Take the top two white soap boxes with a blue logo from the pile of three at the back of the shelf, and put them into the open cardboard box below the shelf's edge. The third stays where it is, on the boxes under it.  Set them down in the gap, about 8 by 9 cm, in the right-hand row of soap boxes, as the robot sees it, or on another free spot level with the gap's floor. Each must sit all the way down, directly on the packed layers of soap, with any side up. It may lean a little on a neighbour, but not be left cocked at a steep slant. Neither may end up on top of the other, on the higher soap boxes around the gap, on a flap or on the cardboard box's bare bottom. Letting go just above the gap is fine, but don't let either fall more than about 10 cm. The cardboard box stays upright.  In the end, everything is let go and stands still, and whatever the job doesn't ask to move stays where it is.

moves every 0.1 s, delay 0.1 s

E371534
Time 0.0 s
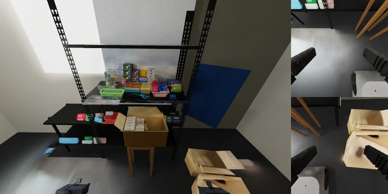C529 R608727328502582558600499498083e610652200 L389725329497581558600501502082e388652200 E500529

R502499500 E371534
R502499500 E413514
E474501
hold
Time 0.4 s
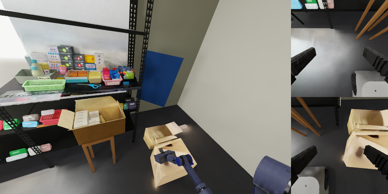C533 R562724362478582553592499540083e617649246 L362722273474581552590501544082e415649154 E475535

hold
R499498503e500500502
R494490509500499501500e496502507
R486479516500498502500e490503512
R479467524500497503500e484505519
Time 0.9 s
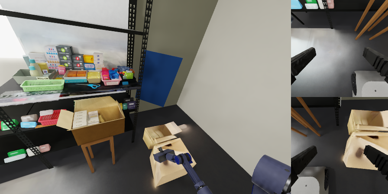C533 R560722365477582553591499541083e615650249 L362722272473581552590501544082e416649154 E474535

R473455530501495505500e480505525
R467444533502493506500e476504530
R462433533502492507500e471503535
R458422532503489508500e468501540
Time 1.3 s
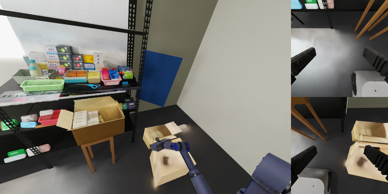C533 R547702377466579551587505549083e607652260 L362722272473581552590501544082e416649154 E474535

R457412527504486508500e465498544
R457403520506484508500e463494546
R458396513508482509500e462489547
R461392503510479508500e461485548
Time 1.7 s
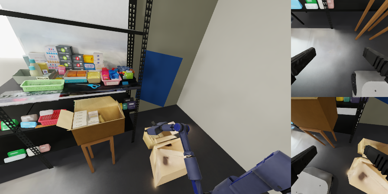C533 R529664386446571546573511568083e592650278 L362722272473581552590501544082e416649154 E474535

R467390493512477507500e461480548
R473391484515476506500e462476547
R479396475517476505500e464472544
R486404467518476503500e465469541
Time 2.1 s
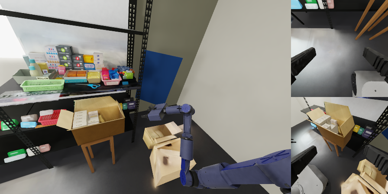C533 R516618381426557536544501590083e576641297 L362722272473581552590501544082e416649154 E474535

R492414463520477502500e467467538
R497425460520479501500e470466533
R502437459520480499500e473466530
R505447462519482498500e476466526
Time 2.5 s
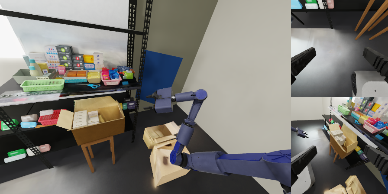C533 R513584365415547523511474596083e563628312 L362722272473581552590501544082e416649154 E474536

R507458465518485498500e479469522
R507468470516487498500e483474516
R507477476512490498500e487478513
R506485483509493499500e487483508
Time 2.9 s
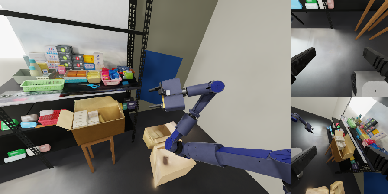C533 R515569352412544515492453588083e555617320 L362722272473581552590501544082e416649154 E474536

R504493491506496499500e480486500
R501497497e474487494
Re471488492
Re471489491
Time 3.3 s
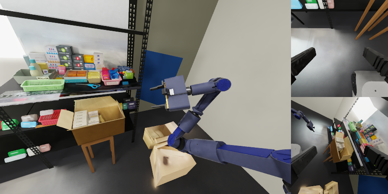C533 R517564347411544513485445582083e559615325 L362722272473581552590501544082e416649154 E474536

Re471489491
Re471489491
B504498506
B509495512
B513493516
B516491519
B517490521
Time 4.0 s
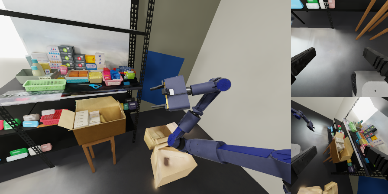C533 R517564347411544513485445582083e559615325 L362722272473581552590501544082e416649154 E474536

B517490521
B517490521
B517490521
B516490521
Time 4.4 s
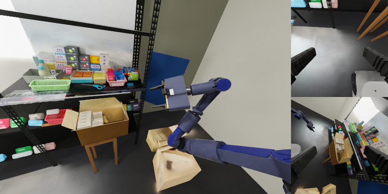C534 R516564349411544513485445582083e558615327 L361722274473581552590501544082e414649156 E474536

B516490521
B516490521
B517490521
B517490521
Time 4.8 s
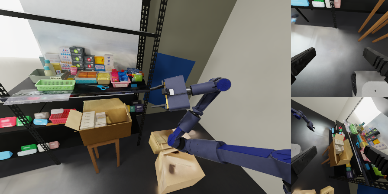C533 R514564348411544513485445582083e556615325 L359722272473581552590501544082e413649154 E474536

B517490521
B517490521
B517490522
B517490522
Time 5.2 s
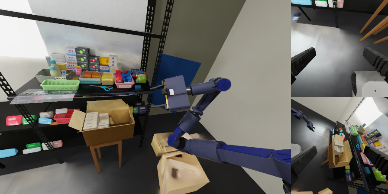C534 R520567346411544514486445582083e562618323 L364725271473581552590501544082e418652153 E474536

B517490522
B516490521
B516490521
B516490521
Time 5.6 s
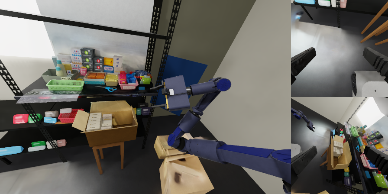C534 R516566349411544513485445582083e558617327 L361724273473581552590501544082e415651156 E474536

B517490521
B517490521
B517490521
B517490521
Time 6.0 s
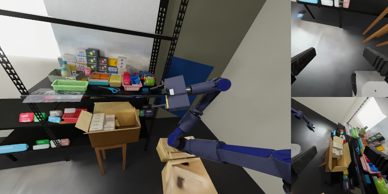C534 R516565349411544515487445582083e558615326 L360723276474581552590501543082e411650157 E474536

B516490521
B516490522
B516490522
B516490522
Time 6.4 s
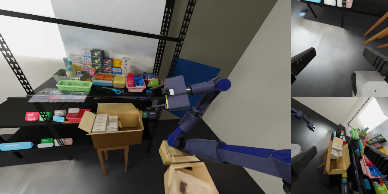C534 R515568350411544514486445582083e558618327 L360726275473581552590501544082e414653157 E474536

B517490521
B517490521
B517490521
B517490521
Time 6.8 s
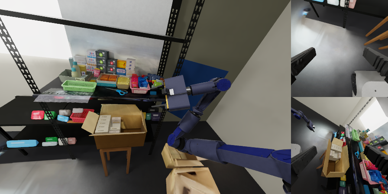C534 R513563349411544513485445582083e555613326 L358721273473581552590501544082e412648155 E474536

B516490521
B516489521
B516489521
B516489521
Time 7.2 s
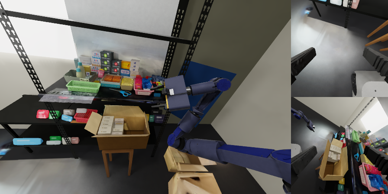C534 R515566350411544514486445582083e557617327 L359724275473581552590501544082e413651157 E474536

B517490521
B517490521
B517490521
B516490522
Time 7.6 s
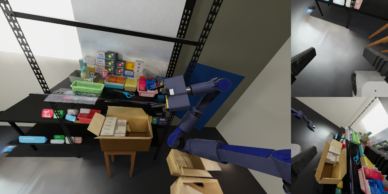C534 R515568349411544513485445582083e557618326 L360725273473581552590501544082e414653155 E474536

B516490522
B516490522
B516490521
B516490521
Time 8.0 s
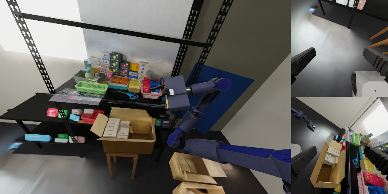C534 R514567350411544513485445582083e557617327 L360725273473581552590501545082e414652156 E474536

B516490521
B516490521
B517490521
B517489522
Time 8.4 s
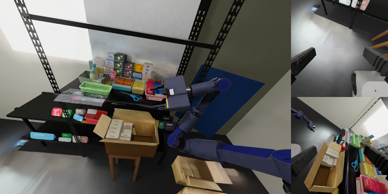C534 R515572349411544513485445582083e557622327 L360729273473581552590501544082e414657155 E474536

B517489521
B516489521
B516490521
B516490521
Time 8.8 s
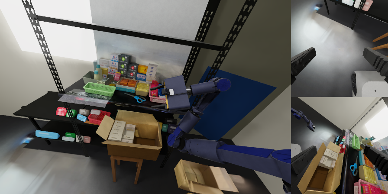C534 R516567350411544514485445582083e558618327 L361725275473581552590501544082e414652157 E474536

B516490522
B516490522
B516490521
B516490521
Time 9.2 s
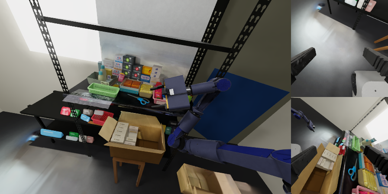C534 R519564350411544514486445582083e561614327 L363722275473581552590501544082e417649157 E474536

B516490521
B516490521
B517490521
B517490521
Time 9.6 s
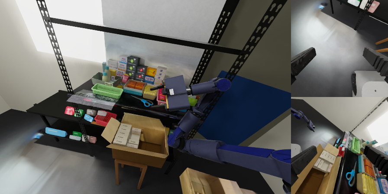C535 R517569345411544514486445582083e560619322 L362727271474581552590501543082e414654153 E474536

B517490521
B517490522
B517491522
B517491522
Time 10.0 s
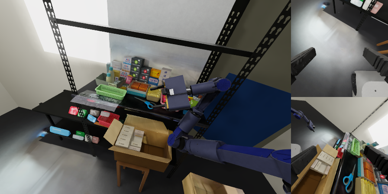C533 R516565350411544513485445582083e559615328 L362722274473581552589501545082e416649156 E474536

B512494516
B508496510
B504498505
hold
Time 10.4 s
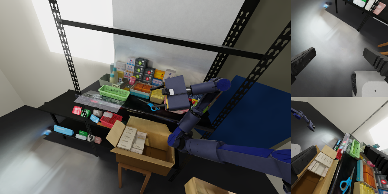C534 R515566350411544514486445582083e557616327 L359724275473581552590501544082e413651157 E474536

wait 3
R501499504e501499501
R504495516498503502500e502496505
R509489532496506503500e503492509
R514484547495509505500e505486514
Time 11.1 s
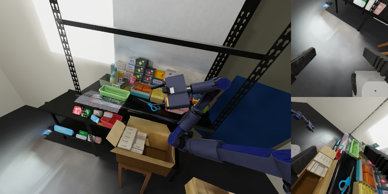C534 R516565352411543515487446583083e558616328 L360724275473581552590501544082e413651157 E474536

R520481560494511506500e507482518
R528480570493513507500e508478521
R535479578492514508500e510474523
R542481582491515509500e512470524
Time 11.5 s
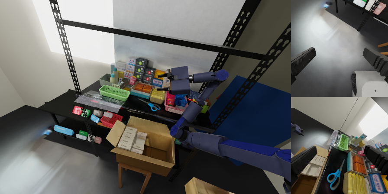C534 R526556381411536527508454589083e561607336 L360724275473581552590501544082e413651157 E474536

R548484583490515509500e513467524
R552489582489514509500e515464524
R553494577489513509500e517463522
R552498571490512508500e517462520
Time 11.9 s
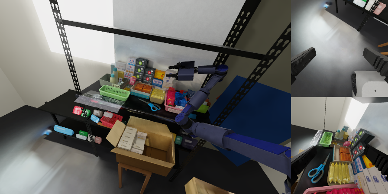C534 R543551412413531539529469590083e565595345 L360724275473581552590501544082e413651157 E474536

R548502563490510507500e518461518
R542505554490507506500e519461516
R535507546491505505500e519463513
R527507538493504505500e518465510
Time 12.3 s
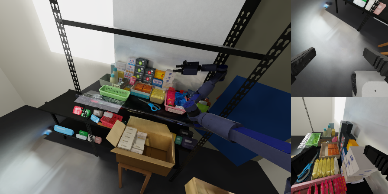C534 R564553442417529547546488588083e574577353 L360724275473581552590501544082e413651157 E474536

R519506531494502504500e517468508
R512505524495500503500e517471506
R508503517497499502500e515475505
R504502512498498502500e512480503
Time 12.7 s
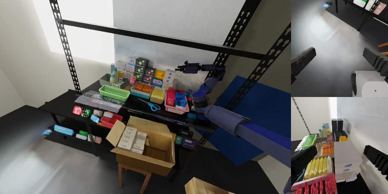C534 R571556454416528546548498588083e581564357 L360724275473581552590501544082e413651157 E474536

R502501508e510486502
R501499505e505492501
R500499502e502497500
hold
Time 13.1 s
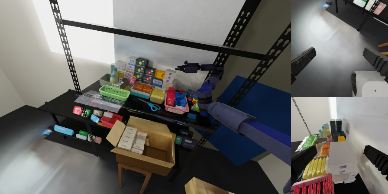C534 R572556457415528545546499589083e584559357 L360724275473581552590501544082e413651157 E474536

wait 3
R496506505e499502500
R489516514500502501500e496507500
R486518515e494509499
R492510507e497505499
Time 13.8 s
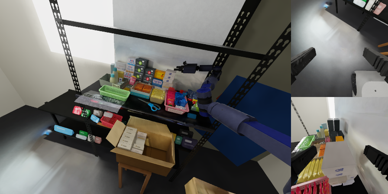C534 R570559461416527547548499588083e584560357 L360724275473581552590501544082e413651157 E474536

R498503501
hold
hold
hold
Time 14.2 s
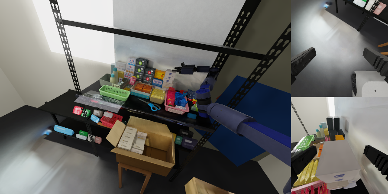C534 R568561462416527546548500588083e583561357 L360724275473581552590501544082e413651157 E474536

hold
R499508500e497506500
R499523499e495515499
R498527499e494517498
R499516500e496510499
R500504500
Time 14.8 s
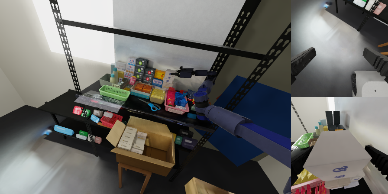C534 R568568461416528546548500588083e582565357 L360724275473581552590501544082e413651157 E474536

hold
hold
hold
R499501500500501500460
R499500500500501500460
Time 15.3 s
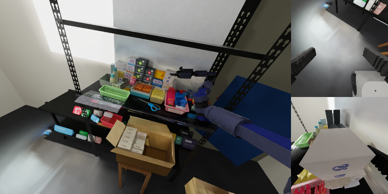C534 R568569461416528546548500588077e582566357 L360724275473581552590501544082e413651157 E474536

R499500500500500500460
R500500500500500500460
R500501500500500500460
R501492500
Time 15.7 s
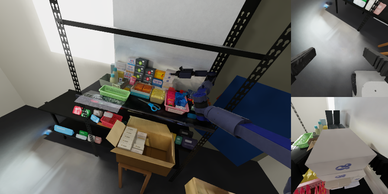C534 R568569461416528547548500588072e581566357 L360724275473581552590501544082e413651157 E474536

R502483499
R510475495
R517472491e515501502
R512482494e513507501
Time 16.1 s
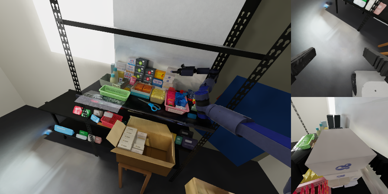C534 R570561460416527546548500588072e583563357 L359724275473581552590501544082e413651157 E474536

R504497498
hold
hold
hold
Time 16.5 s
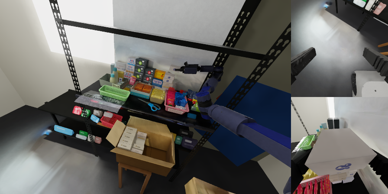C534 R573558459416527547549499587072e585565357 L360724275473581552590501544082e413651157 E474536

hold
R495499497501499500490e497503500
R480496489505495498490e490510498
R458493476510489495490e481519495
R437491460515483492490e473527492
R418491441519476491490e467534487
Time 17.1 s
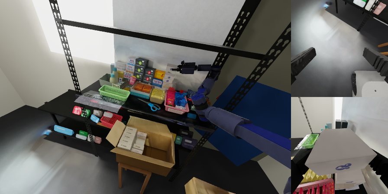C534 R561555451412527540538488592072e580570355 L360724275473581552590501544082e413651157 E474536

R405494420522470491490e464539483
R400499400524465491490e463542478
R404506384525462492490e464541474
R418512374524460494490e467539472
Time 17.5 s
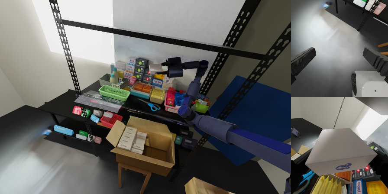C534 R522553414405530507492454588071e566586348 L360724275473581552590501544082e413651157 E474536

R436516375522461496490e472534472
R457518389519465497490e477528475
R474516414514473498490e484520480
R488510449508484499490e491512488
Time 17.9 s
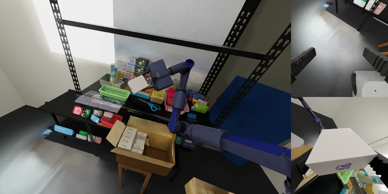C534 R499558369412539471452434557071e555598338 L360724275473581552590501544082e413651157 E474536

R496504481503494500490e496505495
R499501497
hold
hold
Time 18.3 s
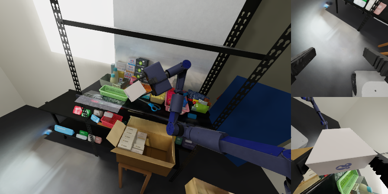C534 R496561357417542462444431545071e553601335 L360724275473581552590501544082e413651157 E474536

hold
R498507502501501498490e502503500
R493526506503504492490e509510498
R490552512506508484490e518520496
R491578516510510478490e526528494
R497597518514510473490e534533491
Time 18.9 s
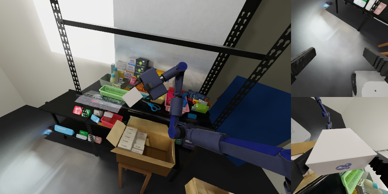C534 R493576360422556472437436545071e558607333 L360724275473581552590501544082e413651157 E474536

R508610518518509469490e540535488
R520614515521506468490e544535485
R531611510522502468490e546533483
R539601505522498470490e546529482
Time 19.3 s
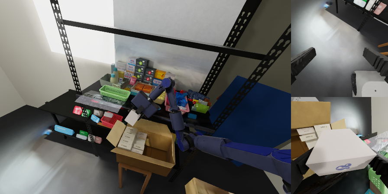C534 R496616367448586497421454539071e572620329 L360724275473581552590501544082e413651157 E474535

R540585501520494474490e543524482
R537566497517493478490e537518484
R529546496513494484490e529512488
R517526497507495491490e518507492
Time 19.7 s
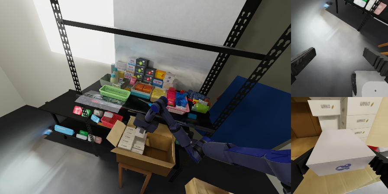C534 R513655368486596524404480522071e590630322 L360724275473581552590501544082e413651157 E474535

R507510499503498497490e507502497
R502502500
hold
hold
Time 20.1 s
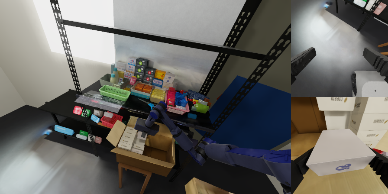C534 R516659367490595529403484518071e595632320 L360724275473581552590501544082e413651157 E474535

hold
R499502496499501499490
R498504492
R499509496
R501513501
R501514502
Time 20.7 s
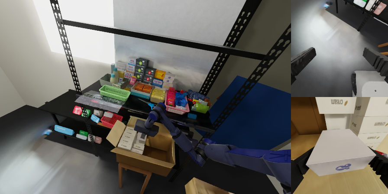C534 R515661366490595528403485519071e594633319 L360724275473581552590501544082e413651157 E474535

R501513502
R501511502
R501510502
R501508502
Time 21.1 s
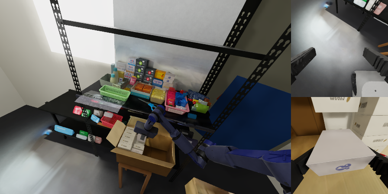C534 R515666367490595528403484519071e596634317 L360724275473581552590501544082e413651157 E474535

R501508502
R501507502
R501507501
R500506501
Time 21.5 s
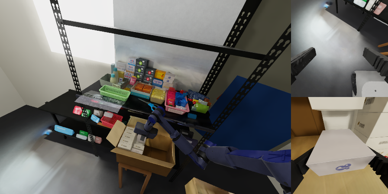C534 R516669367490595528403484519071e596635317 L360724275473581552590501544082e413651157 E474535

R500506501
R500505501
R501505501
R501504501
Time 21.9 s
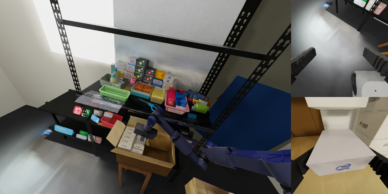C534 R516671368490595528403484519071e597635316 L360724275473581552590501544082e413651157 E474535

R501504501
R500503501
R500503501
R500503501
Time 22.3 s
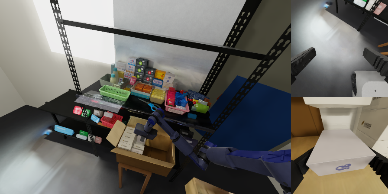C534 R516673368490595528403484519071e597635316 L360724275473581552590501544082e413651157 E474535

R501503501
R501503500
R500503500
R500502500
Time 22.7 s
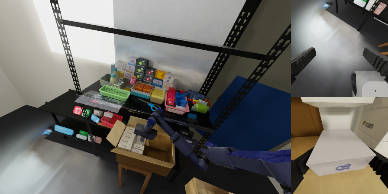C534 R516674369490595528403484519071e597635315 L360724275473581552590501544082e413651157 E474535

R501502501
R501503501
R500503500
R500503500
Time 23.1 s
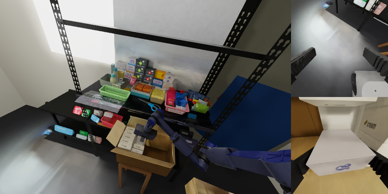C534 R516675369490595528403484519071e598636315 L360724275473581552590501544082e413651157 E474535

R500502501
R500501501
hold
hold
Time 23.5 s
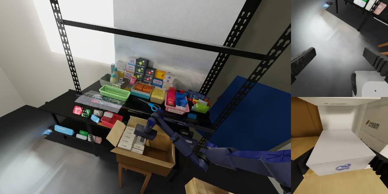C534 R516676369490595528403485519071e598636315 L360724275473581552590501544082e413651157 E474535

hold
R500500500500501499514
R500500500500501499512
R500500500500500500509
hold
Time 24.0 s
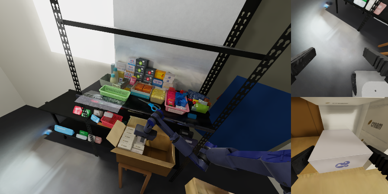C534 R516676369492596528403486519083e598636315 L360724275473581552590501544082e413651157 E474535

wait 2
R500488500
R500476499
R499464500
R499458501
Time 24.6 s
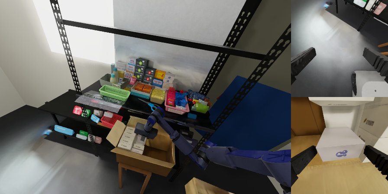C534 R517670369492596528403486520083e596634317 L360724275473581552590501544082e413651157 E474535

R499462501
R500469501
R500484500
R499495501
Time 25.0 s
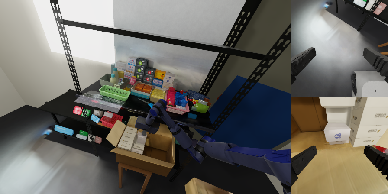C534 R517656369492595529403486520083e593630322 L360724275473581552590501544082e413651157 E474536

R500500500
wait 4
R497495501499501502500e496499501
R488480503495503507500e487496505
R477461504490505513500e475490509
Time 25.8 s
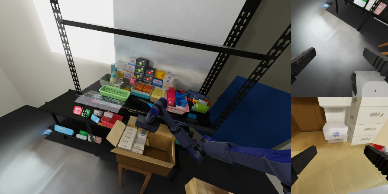C534 R516654370491595529403485520083e592630323 L360724275473581552590501544082e413651157 E474536

R469441504487506519500e465485512
R465424501484505524500e459480514
R466411497482503527500e455475514
R471403493482499529500e454471513
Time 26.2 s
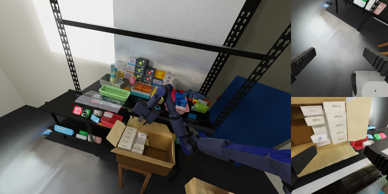C534 R504631370468594512412466532083e579624327 L360724275473581552590501544082e413651157 E474536

R479402490483496530500e456470511
R488408488485494528500e461470509
R496421487489493524500e468472506
R501440488492494518500e476478504
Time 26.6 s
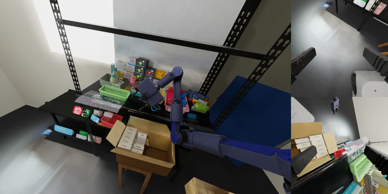C534 R495588365430569485432440541083e560611332 L360724275473581552590501544082e413651157 E474536

R502465493495496511500e486487502
R501487497499498505500e495495501
R501497499
R500500500
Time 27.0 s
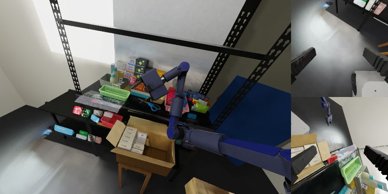C534 R496575363422558478439433542083e554606333 L360724275473581552590501544082e413651157 E474536

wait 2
R503498511498504500500e501497503
R512492539494513501500e505490510
R527485574489524503500e511480519
R546480602484534505500e517471526
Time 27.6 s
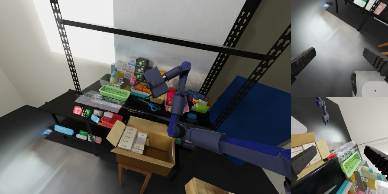C534 R499572374418555484446435553083e556602336 L360724275473581552590501544082e413651157 E474536

R568480617480540507500e522464529
R587482619478542510500e526458530
R600487610477540512500e530454529
R604494593476536514500e534452526
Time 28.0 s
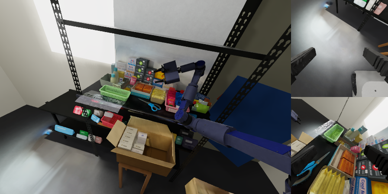C534 R529565422413546519496455589083e565587347 L360724275473581552590501544082e413651157 E474536

R597500573477531515500e534454521
R582504554480525514500e533458516
R563504538484518512500e529464511
R543502524489512509500e524472507
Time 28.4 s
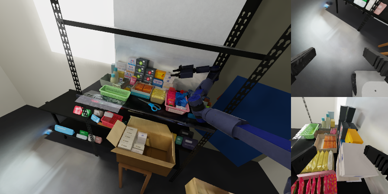C534 R566566452418539541540489591083e578570355 L360724275473581552590501544082e413651157 E474536

R524501513494506505500e514484503
R508500505497502502500e506493501
hold
hold
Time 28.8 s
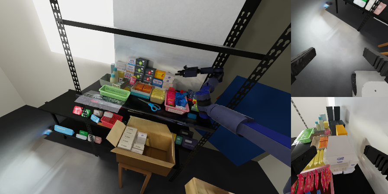C534 R575566457419537545548500588083e584563357 L360724275473581552590501544082e413651157 E474536

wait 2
R494503504e498501500
R482508513e494502499
R479509514500501501500e493502499
R489505507e494502499
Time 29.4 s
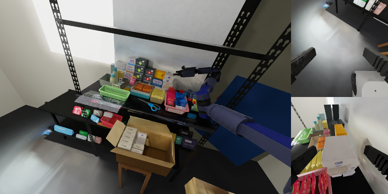C534 R573568459419537545549500587083e584563357 L360724275473581552590501544082e413651157 E474536

R497502501
hold
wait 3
R500508500e500505500
R499523501e499513499
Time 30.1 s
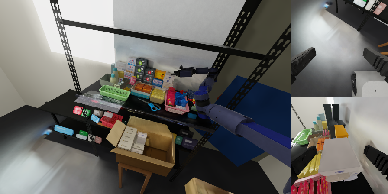C534 R569569461419537545549500587083e582563357 L360724275473581552590501544082e413651157 E474536

R499526501e499514499
R499514500e499508499
R500503500
hold
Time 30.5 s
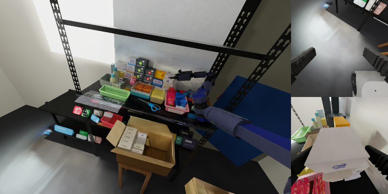C534 R569577461419537545549501587083e581568356 L360724275473581552590501544082e413651157 E474536

hold
hold
R500501500500500499460
R500501500500500499460
R500500500500500500460
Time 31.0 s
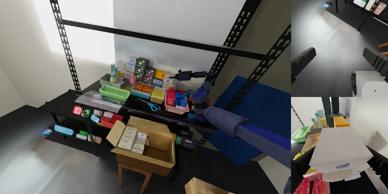C534 R569577461419537545549501587071e581568356 L360724275473581552590501544082e413651157 E474536

R500500500500500500460
R500500500500500500460
R501492499
R502483499
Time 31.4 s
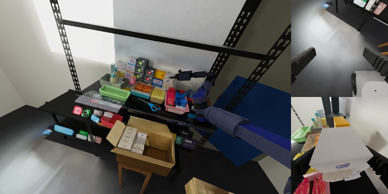C534 R569577461419537545549501587071e582567357 L360724275473581552590501544082e413651157 E474536

R512469493
R522459487e519495503
R515474492e516502502
R506493498
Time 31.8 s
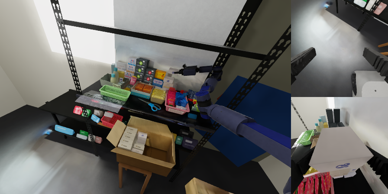C534 R574563458419536546549500587071e585564357 L360724275474581552590501544082e413651157 E474536

hold
hold
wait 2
R496499498501499500490e499502500
R488494493505497500490e493507499
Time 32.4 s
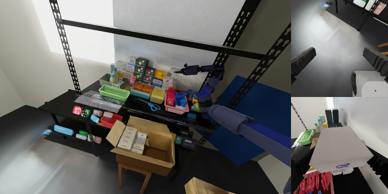C534 R575563458419537546549500587071e586565357 L360724275473581552590501544082e413651157 E474536

R476488485509493500490e486514497
R464483475512490499490e480520495
R453479463516487499490e474526492
R442477450520483499490e471531489
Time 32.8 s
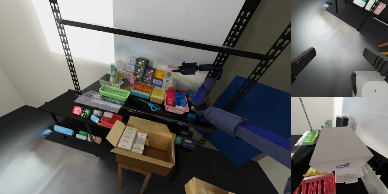C534 R564556449414530541539486591071e580571355 L360724275473581552590501544082e413651157 E474536

R435478436522479498490e469533485
R432481423524476497490e469533483
R433486412525475497490e469534480
R438493405525474498490e470533478
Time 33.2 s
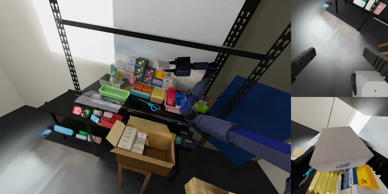C534 R540548425406523525513458590071e569583350 L360724275473581552590501544082e413651157 E474536

R448499404524474498490e473529477
R459503409522475498490e477525479
R470505422518479499490e482520481
R480506441514484500490e486515485
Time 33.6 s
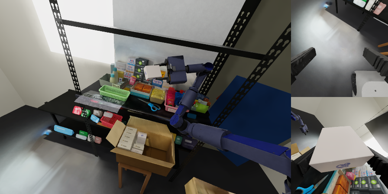C534 R519546385403522496481429568071e557595341 L360724275473581552590501544082e413651157 E474536

R489505465508491500490e492509491
R496503487503497499490e497504497
R499501498
hold
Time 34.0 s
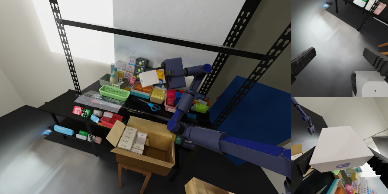C534 R513548368404524484471421554071e554600337 L360724275473581552590501544082e413651157 E474536

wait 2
R498503500e500501499
R493512501500501495490e503505499
R486525503501503489490e507510498
R482538504503504484490e510515496
R480552503504505479490e513519494
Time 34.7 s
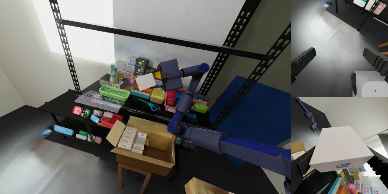C534 R509555369407534487464424554071e556603336 L360724275473581552590501544082e413651157 E474536

R479563502505505476490e517522493
R482572501507505474490e520525491
R488580499509505471490e523526490
R495584497511503470490e525526488
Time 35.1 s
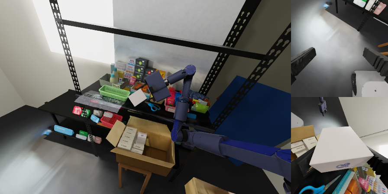C534 R501583369425566498443436551071e563612332 L360724275473581552590501544082e413651157 E474536

R502585494512501471490e527526487
R509583491513500472490e529526485
R515579489514498473490e529524485
R518572487514495475490e529521485
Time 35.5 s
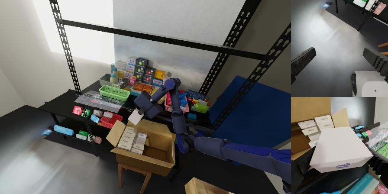C534 R502618367458590514420456541071e574623327 L360724275473581552590501544082e413651157 E474535

R520563485514494477490e528518486
R520553485513494480490e526515487
R519544485511493484490e524512488
R516534487509493488490e520510490
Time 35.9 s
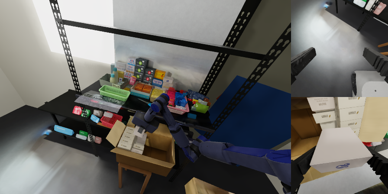C534 R510643361486594531407477527071e585630322 L360724275473581552590501544082e413651157 E474535

R512524490506495491490e514506493
R507513494503497495490e508503496
R503505498e503501499
hold
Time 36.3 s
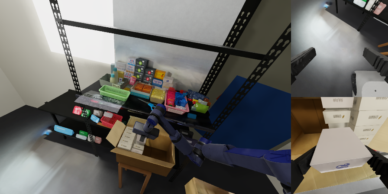C534 R514652357494593537403485519071e590632319 L360724275473581552590501544082e413651157 E474535

hold
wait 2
R500506500
R499512501
R500514501500501499490
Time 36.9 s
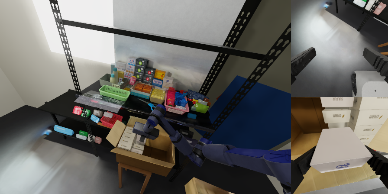C534 R514653357493592538403485519071e591633318 L360724275473581552590501544082e413651157 E474535

R500514501
R499514501
R499514501
R499514501
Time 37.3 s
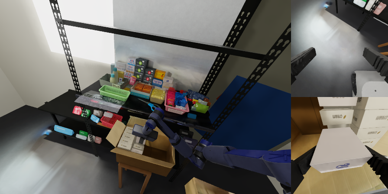C534 R514658358494592538403486519071e592634317 L360724275473581552590501544082e413651157 E474535

R500514501
R500513501
R500512500
R500510500
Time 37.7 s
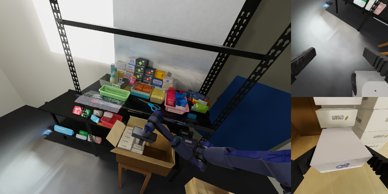C534 R513664359494592538403486519071e594636314 L360724275473581552590501544082e413651157 E474535

R500509500
R500508500
R500508500
R500507500
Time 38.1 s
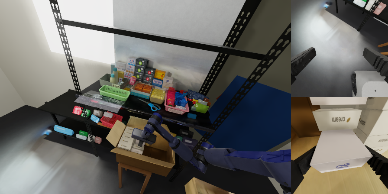C534 R513668359494592538403486519071e595637313 L360724275473581552590501544082e413651157 E474535

R500506500
R500505500
R501505500
R501505500
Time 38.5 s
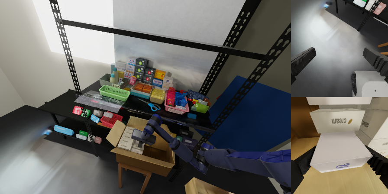C534 R513671359494592538403486519071e595637312 L360724275473581552590501544082e413651157 E474535

R500504500
R500503500
R500503500
R500503499
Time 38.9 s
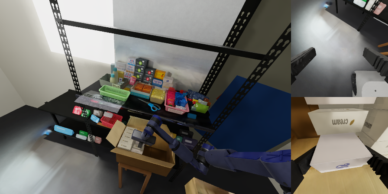C534 R514672359494592538403486519071e596638312 L360724275473581552590501544082e413651157 E474535

R500503500
R500503500
R500503500
R500502500
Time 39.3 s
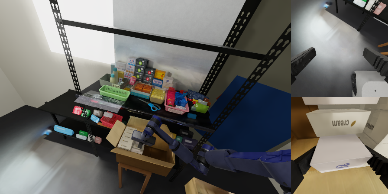C534 R514673359494592538403486520071e596638311 L360724275473581552590501544082e413651157 E474535

R500502500
R500503500
R500503500
R500502500
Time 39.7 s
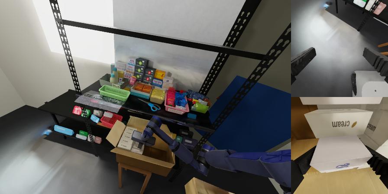C534 R513674359494592538403486519071e597638311 L360724275473581552590501544082e413651157 E474535

R500502500
R500502500
hold
hold
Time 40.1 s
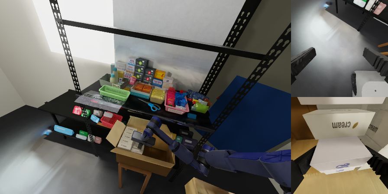C534 R513675359494592538403486519071e597638311 L360724275473581552590501544082e413651157 E474535

hold
hold
R500500500501500499514
R500500500501500499512
R500500499500500500510
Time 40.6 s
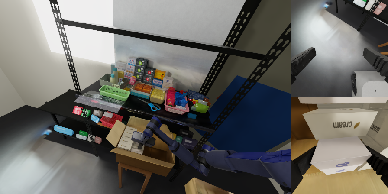C534 R514675359495592538403486519077e597638311 L360724275473581552590501544082e413651157 E474535

hold
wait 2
R500488500
R499476500
R499464501
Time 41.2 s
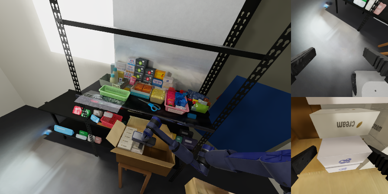C534 R515673359496592538403488520083e596638312 L360724275473581552590501544082e413651157 E474535

R499457500
R498451497
R498447493
R498468495
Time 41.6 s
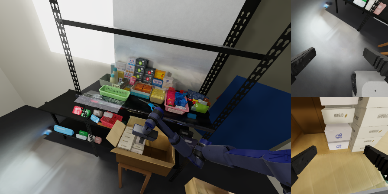C534 R514654358496592538403487521083e591633317 L360724275473581552590501544082e413651157 E474536

R498491499
hold
hold
hold
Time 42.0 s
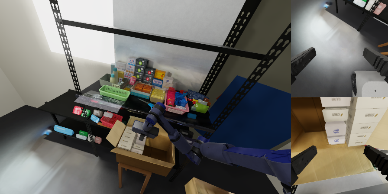C534 R513648357495592539403486520083e587631320 L360723275473581552590501544082e413651157 E474536

hold
hold
hold
hold
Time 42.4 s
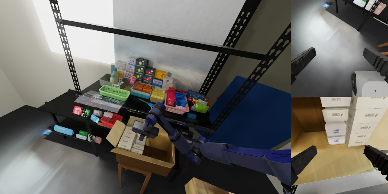C534 R513648357495592539403486520083e587631320 L360723275473581552590501544082e413651157 E474536

hold
hold
hold
hold
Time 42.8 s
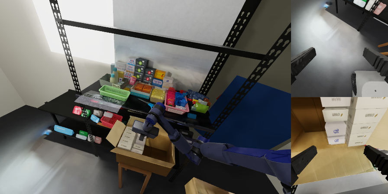C534 R513648357495592539403486520083e587631320 L360723275473581552590501544082e413651157 E474536

hold
hold
hold
hold
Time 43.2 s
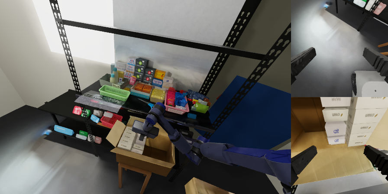C534 R513648357495592539403486520083e587631320 L360723275473581552590501544082e413651157 E474536

done
